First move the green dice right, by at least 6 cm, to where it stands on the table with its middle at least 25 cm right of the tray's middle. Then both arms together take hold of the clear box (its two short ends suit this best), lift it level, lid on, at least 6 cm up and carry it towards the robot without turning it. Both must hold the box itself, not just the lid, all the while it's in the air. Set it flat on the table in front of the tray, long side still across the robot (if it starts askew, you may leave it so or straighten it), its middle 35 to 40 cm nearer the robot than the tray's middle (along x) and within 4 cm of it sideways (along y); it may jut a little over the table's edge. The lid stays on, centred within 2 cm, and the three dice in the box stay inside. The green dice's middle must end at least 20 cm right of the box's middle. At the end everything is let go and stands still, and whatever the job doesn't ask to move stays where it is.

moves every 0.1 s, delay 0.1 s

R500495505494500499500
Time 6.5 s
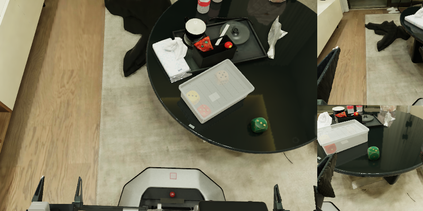C565 R597690277502505600600500498100 L431687282499505600600502501101

R499491510488499499500 L500498500
R499486528478499497494 L500498500
R499486542471498496494
R499497557466498497493
R501507569464498498500
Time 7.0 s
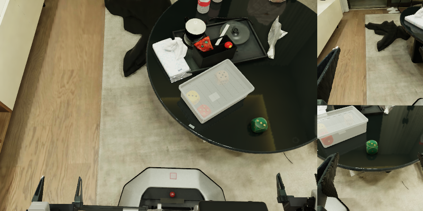C565 R598684286502528596600496499094 L431687282499505600600502501101

R501522575464497498495
R502533580464497499500
R503547578466497499500
R504558576467497500500
R504569568469497501500
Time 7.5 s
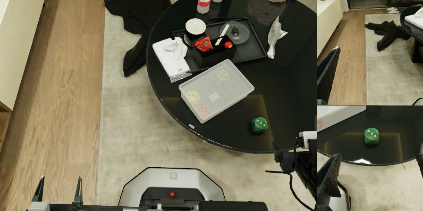C565 R599689312501562578600494504089 L431687282499505600600502501101

R504574560471497501500
R504579548474497501494
R503578538477498502494
R502566524481498502495
R501551516486498501500
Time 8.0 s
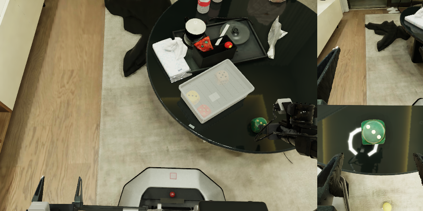C565 R601716334498585553600497509084 L431687282499505600600502501101

R500528508492499501500
R498512502496500501500
R498502500
hold
hold
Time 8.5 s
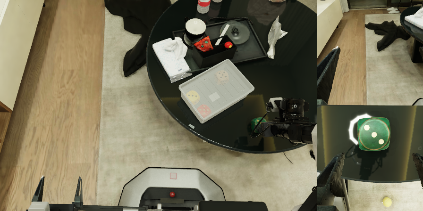C565 R602728338497591542599499510082 L431687282499505600600502501101

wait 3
R498510504
R497520509500499500500
R495534513499498500500
R493542515498497500500
R495539512498498500488
R496532509499499501488
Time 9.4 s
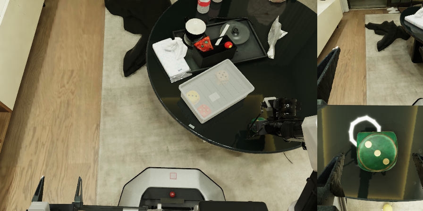C565 R601739343496590543599499512079 L431687282499505600600502501101

R498518504499499500460
R498507502499500500460
R499501501500500500460
R499500501501499500460
R503493500500499500460
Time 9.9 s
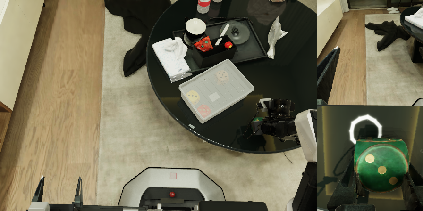C565 R600745345495591542599500512040 L431687282499505600600502501101

R508485500500500500460
R512476501501500500460
R515470504
R510479504
R505490503
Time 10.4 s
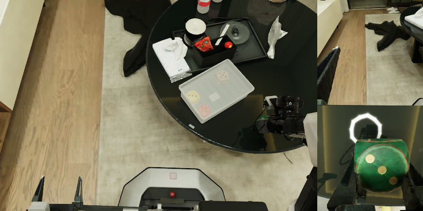C565 R604738345495591541599500513040 L431687282499505600600502501101

R501497501
hold
R515499501
R530499501
R550499501
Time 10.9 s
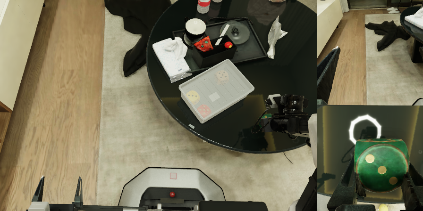C565 R607736345494591542599500515040 L431687282499505600600502501101

R560499501
R566500501
R566501501
R549514501
R532526500
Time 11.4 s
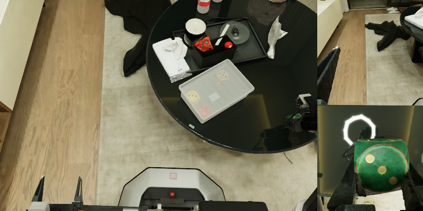C565 R635736345495590543599499514040 L431687282499505600600502501101

R512529499
R503525499
R500513500
R500505499
hold
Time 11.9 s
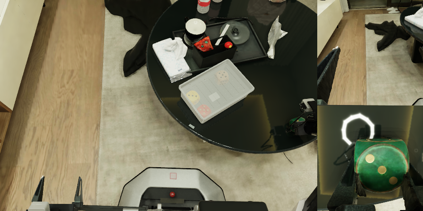C565 R640745345495591542599500513040 L431687282499505600600502501101

hold
R500501499500500500538 L501487505497501495500
R500501499500500500538 L503474509494502489500
R500500500500500500532 L508455523489503483495
R500500500500500500512 L510445534487503479495
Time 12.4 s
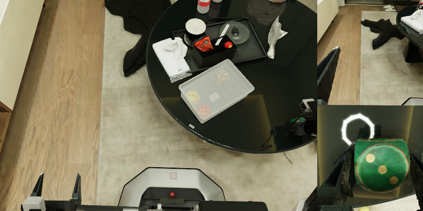C565 R640746345495591542599500513070 L432681284502511599600491499100

R500494499 L514449548485501480494
R500488499 L520458555485501482500
R501477499 L539471561485506484495
R502469500 L536478565486500487500
R502465500 L542492562487501489500
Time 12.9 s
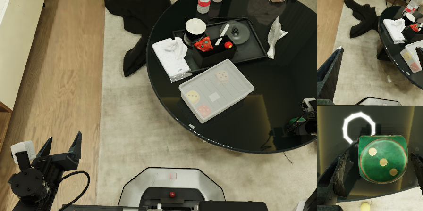C565 R639741344494591541599501513077 L441660308509531595591459505092

R501464501 L545498560488500490500
R495467506502499502500 L549508556489499492500
R489470512503497505500 L552514553490498493500
R480481520503495508500 L555522548491498494494
R474490525504494511500 L556526544491499494494
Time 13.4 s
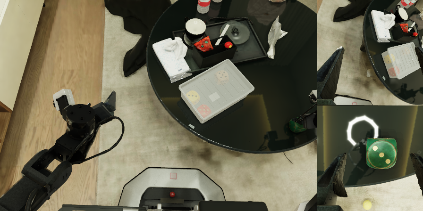C565 R637727346489590543599505515077 L463662334512546588582446517090

R470496528503494513500 L557531539491499495494
R470501526502494513500 L556534536492498495500
R470501527503493513500 L557540529493498496500
R470501527503494513500 L557544524494497497500
R470501527502494512500 L557548518494498498500
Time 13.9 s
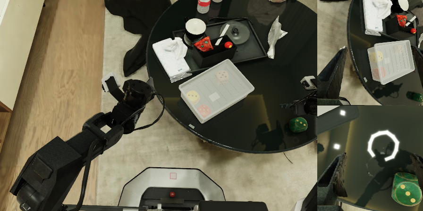C565 R623723360465581547593525527077 L489677351513556582575441529083

R470501527502493512500 L556551514494498498500
R469501527502493513500 L553554509494498498495
R470502527502494513500 L553555507495498498495
R470503527503494513500 L549558501496497499495
R469502527503494512500 L547560496497497499500
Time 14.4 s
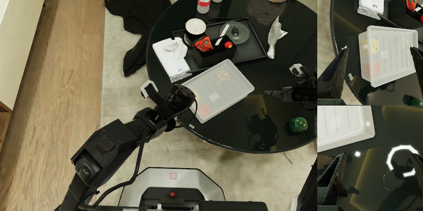C565 R609721373443567547582543538077 L514701357511562577570440538078

R474503523502494510500 L539553493497499499500
R478503519501495509500 L532543494497499499500
R489504510500498505500 L517522498
R495505504 L508506500
R498502500 L502498500
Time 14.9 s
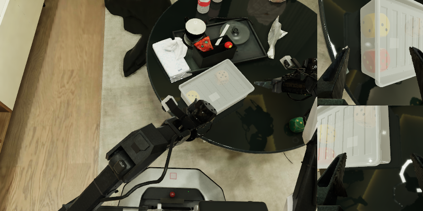C565 R600721382431557545572552545077 L528722355509566575568441543077

L501497500
hold
hold
hold
hold
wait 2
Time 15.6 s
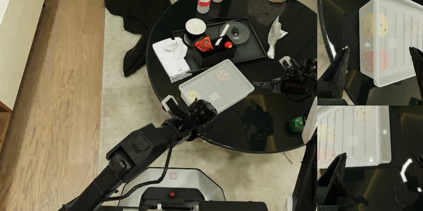C565 R600722381431557544572553545077 L529721355509565575568441543077

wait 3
R493509505501500500492 L501509508500500500493
R487518510502501501492 L502518516501500500493
R477529515503501502485 L502531526500500501486
R472539517503502502489 L500541532499499501490
R474536514501501501486 L499535531499499501487
R478528509499499501492 L499527525499499501491
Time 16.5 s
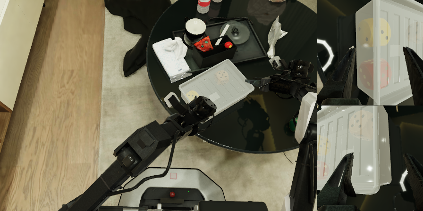C565 R591730389431552550572552546058 L531731364509565576568440543059

R489514505499500500460 L500513514500500500460
R498505504501500499460 L500503507501500499460
R501500502501500500461 L499500502500500500461
R502503500500501500478 L498502501499500501479
R503503500499500500478 L498502501499500501479
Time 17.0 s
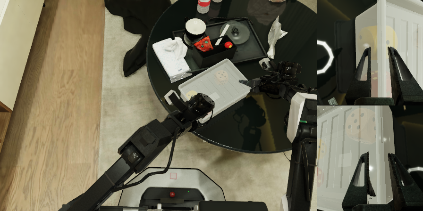C565 R586735391430552549572552547022 L531735368509565576568440543023

R503503500499500500478 L499501501500500500479
R503503500 L499501501
R503503500 L499501501
R504503500 L499502502
R503503500 L499502502
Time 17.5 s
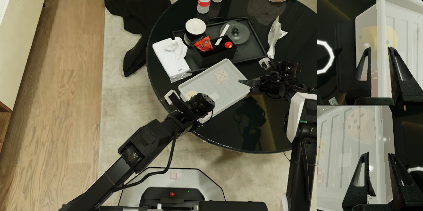C565 R586735391430553549572551547022 L531735368509565576568440543023

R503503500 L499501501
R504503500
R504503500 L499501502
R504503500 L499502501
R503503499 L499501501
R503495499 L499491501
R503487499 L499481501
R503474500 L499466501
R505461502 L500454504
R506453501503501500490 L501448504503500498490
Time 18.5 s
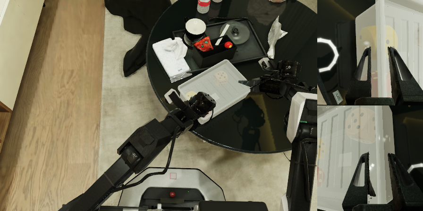C565 R585732389430554546571554545021 L531732366508568573570444544022

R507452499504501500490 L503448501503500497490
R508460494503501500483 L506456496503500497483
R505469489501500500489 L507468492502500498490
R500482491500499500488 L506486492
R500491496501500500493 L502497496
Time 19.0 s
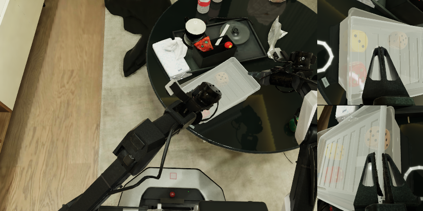C565 R589715388431553549572552546003 L532712365509565576568440543000

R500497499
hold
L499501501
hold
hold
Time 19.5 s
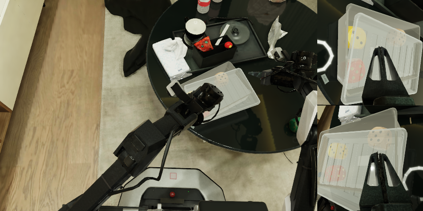C565 R588713387431553549572552546000 L533712364509565576568441542000

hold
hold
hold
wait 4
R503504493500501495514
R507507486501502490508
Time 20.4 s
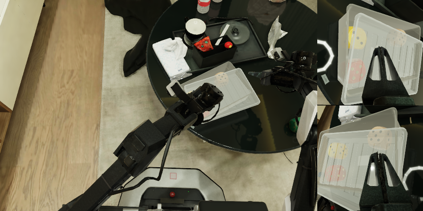C565 R589714387431553549573551546001 L533712364509565576568441542000

R512509474502504482517
R515508466503506477511
R515507461503506476521
R514507461503506476515
R511506467503505480516
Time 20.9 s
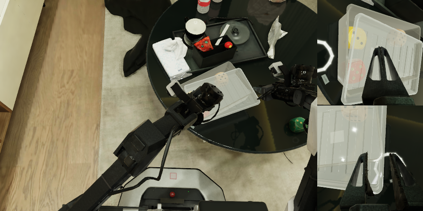C565 R597721373459572556590521538028 L533712364509565576568441543000

R508506472502503484509
R503502484501501491505
R499499493
R499498500
R500498501
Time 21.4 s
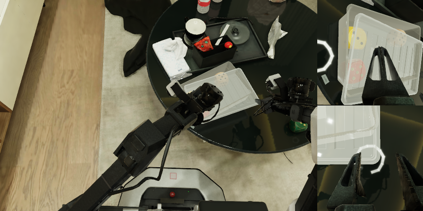C565 R599724364475577559594504535041 L533712364509565576568441543000

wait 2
R497505505
R495511509
R493519514500500500494
R492525515499500500494
R493523513499500500491
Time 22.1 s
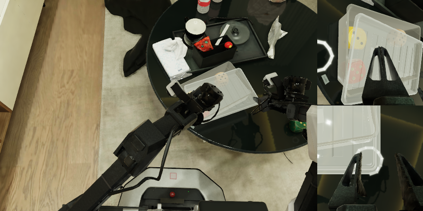C565 R598727368476576560594502535037 L533712364509565576568441543000

R493519511499500501494
R496511506499500501466
R498506503500500500469
R499502501500500500483
R500501501500500500487
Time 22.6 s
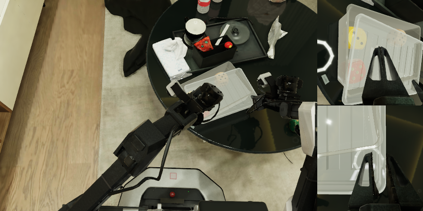C565 R596732372475577559593503536014 L533712364509565576568441543000

R500501500500500500487
R500502500500501500487
R500498500
R500494501
R500490501
R499485501
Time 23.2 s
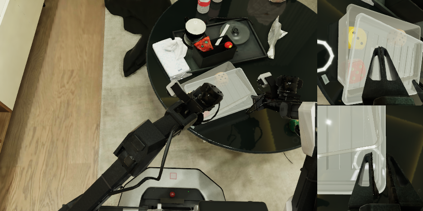C565 R596732371475577559594503535014 L533712364509565576568441543000

R499483502
R500483502
R500489502
R500493502
R500496502
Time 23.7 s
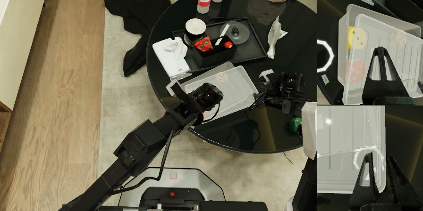C565 R596727371476577559594503535013 L533712364509565576568441543000

R500497501
R500497501
R500497501
R500497502
R500497502
R500497501
R499497501
R500497501
R500497501
R500497501
R497494506499498505490
R494492511497496509490
R491494522498493507490
R491499529499491503490
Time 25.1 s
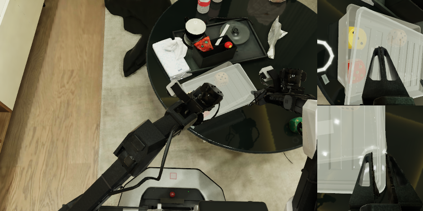C565 R594724374468577556592510539013 L533712364509565576568441543000

R491509526500492500490
R492517521500494499490
R494522510500496499490
R496522504501498498490
R498518499
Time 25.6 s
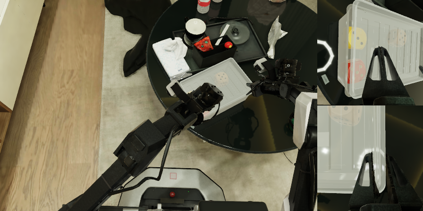C565 R591729383463576553587509548013 L533712364509565576568441543000

R499512499501500498490
R500509498
R501509497
R501508497498500498490
R501508497
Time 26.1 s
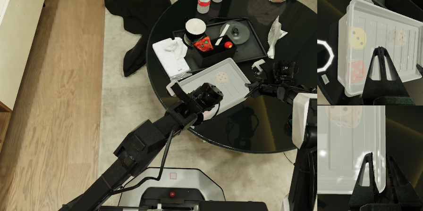C565 R591730384463574556587507549013 L533712364509565576568441543000

R501508497
R501508497
R501508497
R501508497
R501508498
R501507498
R501506498
R501504498
R501504499
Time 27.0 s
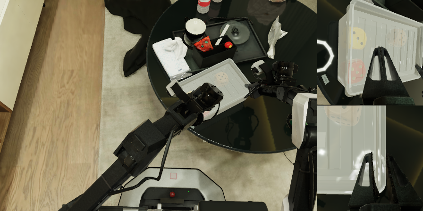C565 R591731384464575555587506548013 L533712364509565576568441543000

R500504499
R500504499
R501504499
R501504499
R500504499
R501503499
R501503499
R501503499
R500503499
R500503500
R500503500
R501503498
R501504497499500498490
R501504496
R500504495499500497490
R500504496
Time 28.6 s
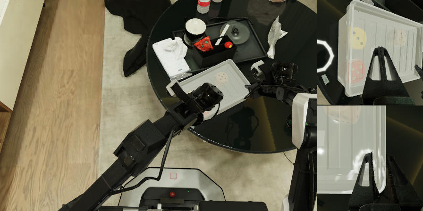C565 R591731383466576555587504549013 L533712364509565576568441543000

R500504497
R501503498
hold
hold
R500500500500500501529 L499501498500500500514
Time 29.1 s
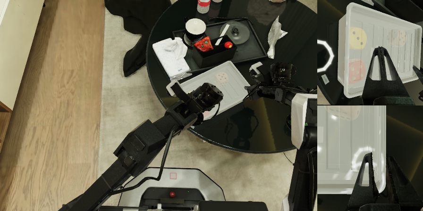C565 R591732382467577554587503549014 L533712364509565576568441543000

R500500500500500501529 L498502497499500500508
R499499500500500502522 L497505493498501501515
R499497501 L498506491498502501509
R500488500 L498507490498503501519
R501480498 L498507489498503501514
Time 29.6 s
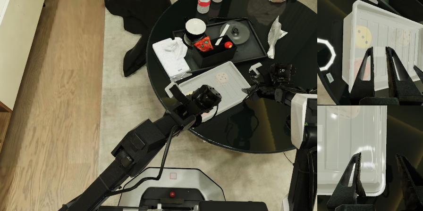C565 R591733382467578554587503549041 L531714363509566574569442543020

R503471497500500502509 L498507489498502502520
R506464499501501503509 L498507488498503502513
R509467503499502513515 L500507488498503501519
R511475503496502523511 L499507488498503501513
R517486503494504527515 L500506488498503501520
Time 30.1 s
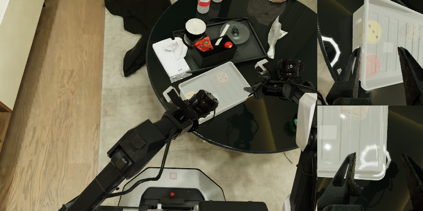C565 R592724379458576549586515549056 L529717359509568572571445543051

R519494502491504527510 L499507488498503502514
R516496502492503522511 L500506489498503501515
R514495504495503518507 L500505491498502501508
R508495503498502511500 L501502494
R504495503500501504500 L502500496
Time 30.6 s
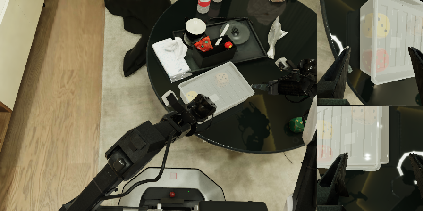C565 R598722379435562543576550542074 L528720355510570570573447543074

R500494503 L502500497
R500492503 L502500497
R500493502 L502500497
R500493502 L502500497
R500493503 L501500498
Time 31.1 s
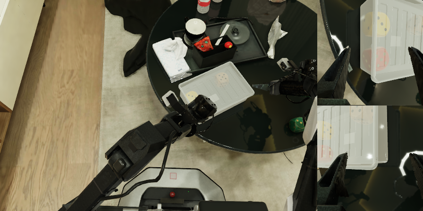C565 R599723379434562543575552541074 L528720355510571570574447542074

R500493503
R499493502
R499493502
R499492502
R500492502
R500492502
R493501505502501502495 L502510507500501500496
R485509508502501502495 L503519514
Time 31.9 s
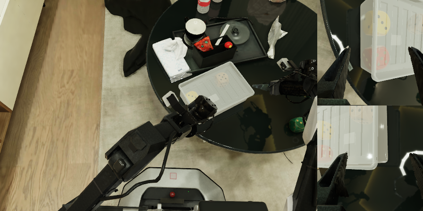C565 R599723379434562543575552541074 L529720354511571570574448542074

R477518509501500501489 L503530522500500500489
R473522511501500501491 L501535527500500500491
R478518510501500502489 L501528524500500500489
R483513508500500502493 L500520518500499500493
R491503506 L500509510
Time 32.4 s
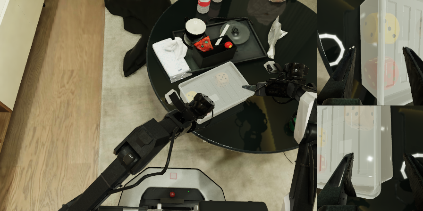C565 R590733383434561544575552540058 L531733362512571569575448541059

R496496504 L500501506
R499492504 L499499504
R499491504 L499499503
R499492504 L498500503
R499492504 L498500502
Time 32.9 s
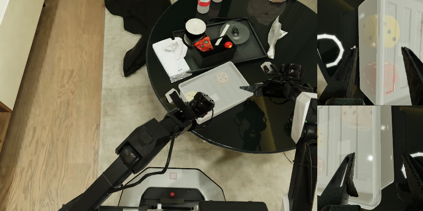C565 R589735384434561543575553540056 L531734364512571569575448541057

R499492503 L498500503
R499492503 L498500503
R499492503 L498500503
R499492503 L498500502
R499493503 L498500502
R499493503 L498500502
R499492503 L498500502
R499493503 L498500502
R499493503
R499493503
R499493503
R499492503
R499493502
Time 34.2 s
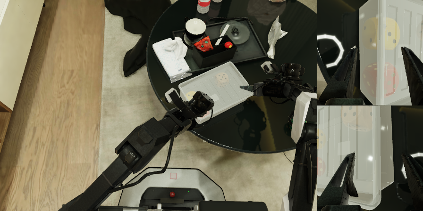C565 R589735384434561544575553539056 L531734364512571569575448541057

R499494502
R499494502
R494494506502500501490 L501504505501500500490
R489493510503500502490 L502508510501500501490
R490493508503499501460 L501508508500500501460
R495496504502499501460 L500505503500499500460
R499496502501500501466 L500501500500500500466
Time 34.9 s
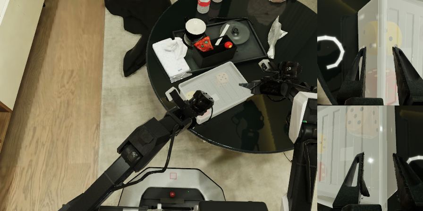C565 R587734386434560545575552541026 L531736367511571570575448540027

R498496501501500502481 L501502499500500500480
R499496501501500502481 L502501500500500499480
R499496500501499502481 L502501500500500499480
R499496500
R498496500 L501502499
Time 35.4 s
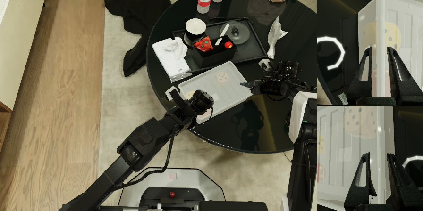C565 R587734387435561546576551540019 L531735367511571570576448540021

R498496500 L501502499
R498496500
R498496500
R498496500
R499496500
R499496500
R498496500
R496493500 L502495501
R495490498 L503489501
R495485498 L503484501
R496480499 L503478501
R496477500 L502476503
R496476501 L502474504503499499490
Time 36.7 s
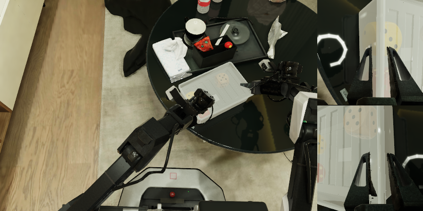C565 R587733386435561545576551539019 L531734366510573567576451542020

R496479502502499502490 L503478504504499498490
R496483502502499502490 L503482505504500498490
R495486501502499503490 L502485504503500498490
R495487501502499503490 L502485504503500499490
R495487501502499503490 L502485504503500499490
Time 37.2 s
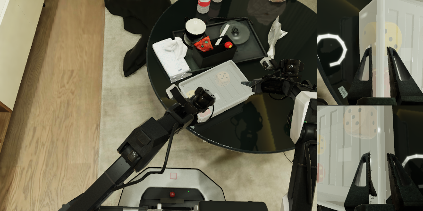C565 R587730386436562545577551539019 L531732366510573568576451542020

R495487501502499503490 L502486504503500499490
R495487501502499503490 L502486504503500498490
R495487501502499503490 L502486504504500498490
R495487501502499503490 L503486504504500498490
R496486502502499503490 L502485504503500499490
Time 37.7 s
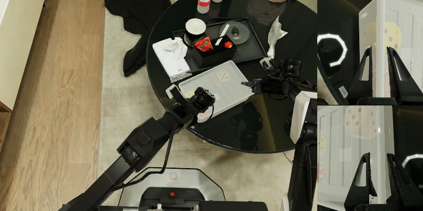C565 R587731386436562545577551539019 L531732366510573568576451542020

R496486502502499503490 L502484504503500499490
R496487501502499503490 L503485504503500499490
R496487501502499502490 L503486504503500498490
R497475499502499502490 L503475502503500498490
R497462498502499503490 L504463500504500498490
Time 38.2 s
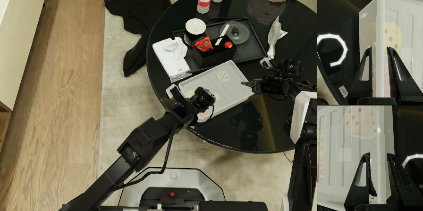C565 R587730386436562545577551539019 L531732366510573567576451542020

R499451494503498503490 L506451497504499498490
R501446492504498503490 L508446494505499498490
R504452486504499503490 L511452489505500498490
R505459482503499503490 L512460486504500498490
R502472487502499503490 L509472490503500498490
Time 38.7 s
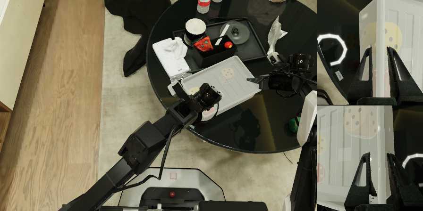C565 R588716381436562545577551539019 L533718362509573568576451542020

R499480495502499503490 L506480498503500498490
R496487500502499503490 L503486502503500498490
R496489500502499503490 L502488503503500498490
R496490499501499503490 L502488503503500498490
R496489499501499503490 L502488503503500498490
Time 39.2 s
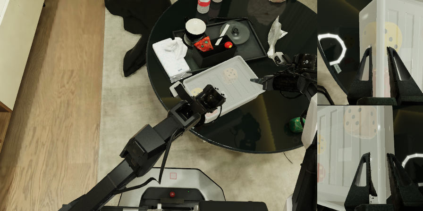C565 R590713379436562546577550540019 L534715359510573568576451542020

R495489499501499503490 L502487503503500498490
R496489499501499503490 L502487503503500498490
R496489499501499503490 L502488503
R496490499501499503490 L502489502
R495491499501499503490 L502491502
R495491499501499503490 L502492501
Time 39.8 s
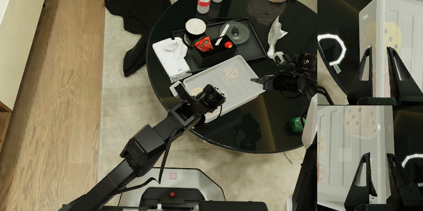C565 R590712379436561546577550540019 L534714360510572568577450541020

R495491499501499503490 L502492501
R495491499501499503490 L502492501
R495491499501499503490 L502492501
R495491499501499503490 L502492501
R495492499501499503490 L502493501
R495493499501499503490 L502494501
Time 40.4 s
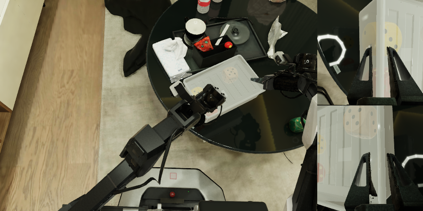C565 R590712379436561546577550540019 L534714360510572569577450541020

R496493499500499503490 L502495501
R496493499500499503490 L502496501
R496494499500499503490 L501497501
R496494498500499503490
R495494498500499503490
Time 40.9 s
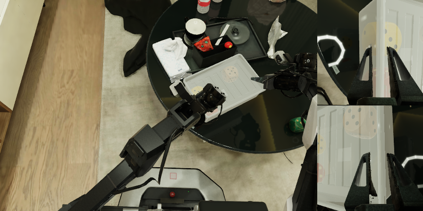C565 R590711379436561547577550540019 L534713360510571569576450541020

R495495498500499503490
R496495498500499503490
R496495498500498503490
R495495498500498503490
R495495498499499503490
R495495498499499503490
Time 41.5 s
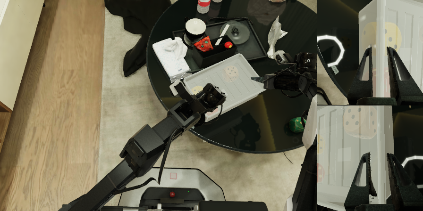C565 R590711380436561547577550541019 L534712360510571570576449541020

R495495498500499503490
R495496497499499503490
R495496497499499503490
R495495498499499503490
R495495498499498503490
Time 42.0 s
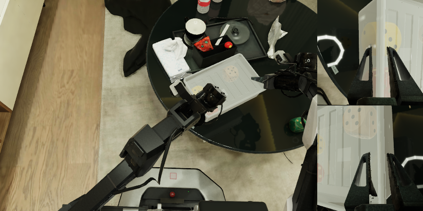C565 R590711380436561547577549541019 L534712360511571570576449541020

R499494487499498503490 L504502490
R503494477499499503490 L508504480
R508494464499499504490 L514505466
R510493458500499504490 L515503459
R507505463499499504490 L513515464
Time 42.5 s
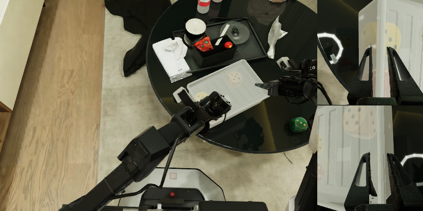C565 R594712371436561547577549541019 L538713352511571570575448541020

R504518472499499504490 L510528474
R498530484499499504490 L503540487
R494535491498499504490 L500544493
R492533496499498504490 L498542497
R492531497498498504490 L498540498
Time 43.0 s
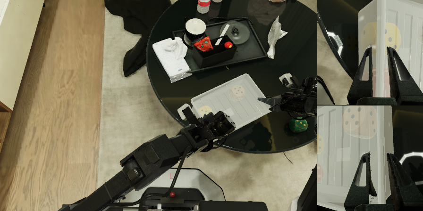C565 R597724363437561548578548541019 L541725344512570570575447540020

R492522497498498504490 L498531498
R492515496498498504490 L497524498
R492509496499499504490 L497520498
R492507497499499504490 L497520498
R492503497499498504540 L497516498499500502540
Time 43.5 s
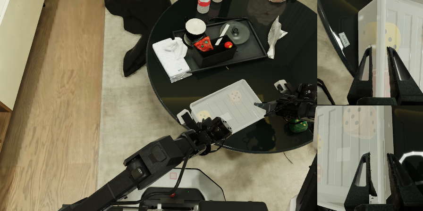C565 R598733363437561548578548541019 L541735344512570570574447540020

R492501496499498504540 L497513498499500503540
R493501497498499503538 L495514496498501505538
R497498500500500502518 L489521492496501509518
R504491498501500501510 L485520485495501510510
R509486494501500501506 L484515479495501510506
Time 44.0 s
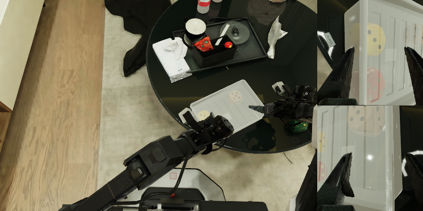C565 R596735362434560545575551541065 L545731346517566573570440539066

R515478491501500501509 L483505473495502510509
R521471490502500501507 L483499471495501510507
R523464490502501501506 L482493471496501511506
R523459491 L482490471496501511500
R519462493 L483495474495501511500
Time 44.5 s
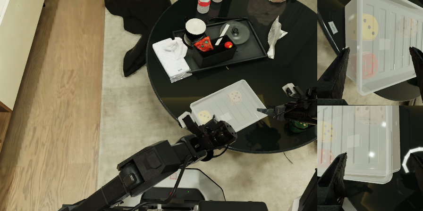C565 R602727355433561543575553540076 L544720337518566573569439539077

R516467496 L483499478496501511500
R509480499 L484511486496501511500
R504489501 L486520491496501511500
R501494501 L485526493496501512500
R501495501 L485527494495501512500
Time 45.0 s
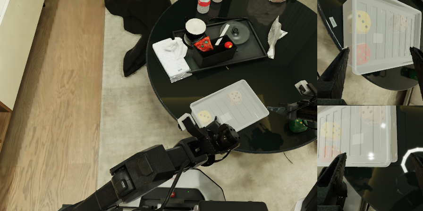C565 R607718353434561545575552540077 L543711332519566573569438538078

R501495502 L485527494495501512500
R501495502 L485527494496501512500
R501495501 L486527494496500511500
R501494501 L486526494496500511500
R501494501 L486526494496501512500
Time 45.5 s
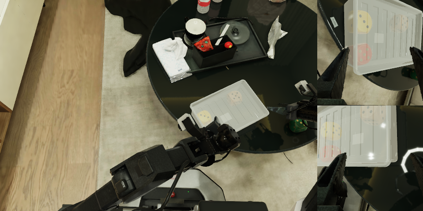C565 R607718353434561545575552541077 L543712332518566573569439539078

R501495502 L485526494496501512500
R501495502 L485526494496501512500
R501495502 L486526494496501511500
R501495502 L486526494496501511500
R501494501 L486525494496501511500
R501496501 L485526493495501512500
R501497501 L485526494495501512500
R500497501 L485526494496501512500
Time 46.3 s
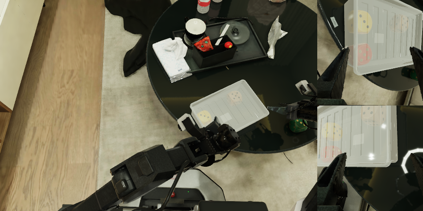C565 R607718353434560545575552541077 L543712332518566573569439539078

R500497501 L486525494496501511500
R500497501 L486526494496501511500
R500497501 L486525494496501511500
R500497501 L486526494496501512500
R500498501 L485526494496501512500
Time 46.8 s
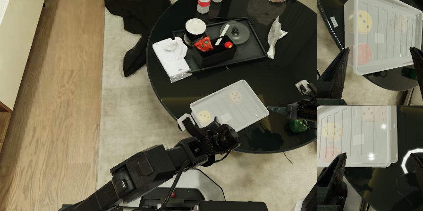C565 R607718354434560545575552541077 L543712332518566573569439539078

L486526494496501511500
L486525494496501511500
L485526494495501512500
L500500500500500500500
hold
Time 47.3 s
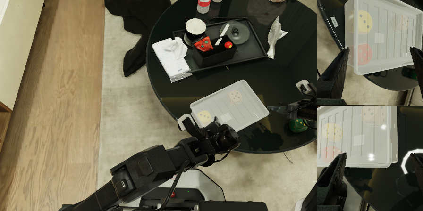C565 R607717354434560545575552541077 L543711332519565573568438538078

L496507498499501504500
L489523494496501510500
L488529494495501511500
L488529494495501511500
L488528494495501512500
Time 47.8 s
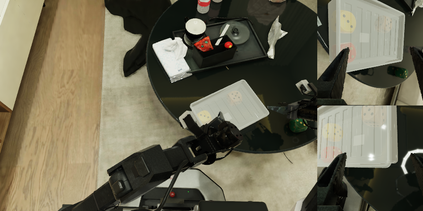C565 R607717354434560545575552541077 L546705334524561576562431536078

L487528494496501512500
L488528494496501511500
L488527495496501511500
L487528494496501511500
L488528494496500511500
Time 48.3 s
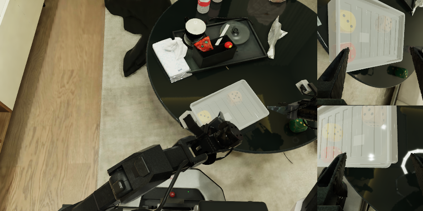C565 R607717354434560545575552541077 L546705334524561575562431536078

L487528494495501512500
L487528494495501512500
L488527495496501511500
L488527495496501511500
L488527495496501511500
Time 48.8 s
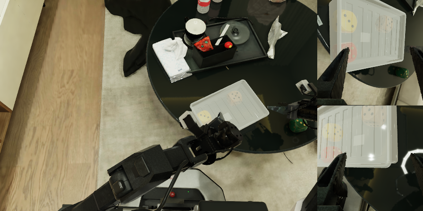C565 R607717354434560545575552541077 L546705333524561575563431537078

L487527495496500511500
L487527495496500511500
L488527494496501511500
L488527494496501511500
L488527495496501511500
L488528494496501512500
L487528495496501511500
L487527494495501511500
L487528494495501512500
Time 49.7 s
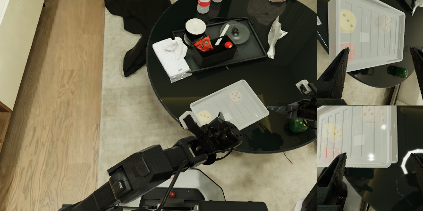C565 R607717354434560545575552541077 L546705333524561575562431536078

done
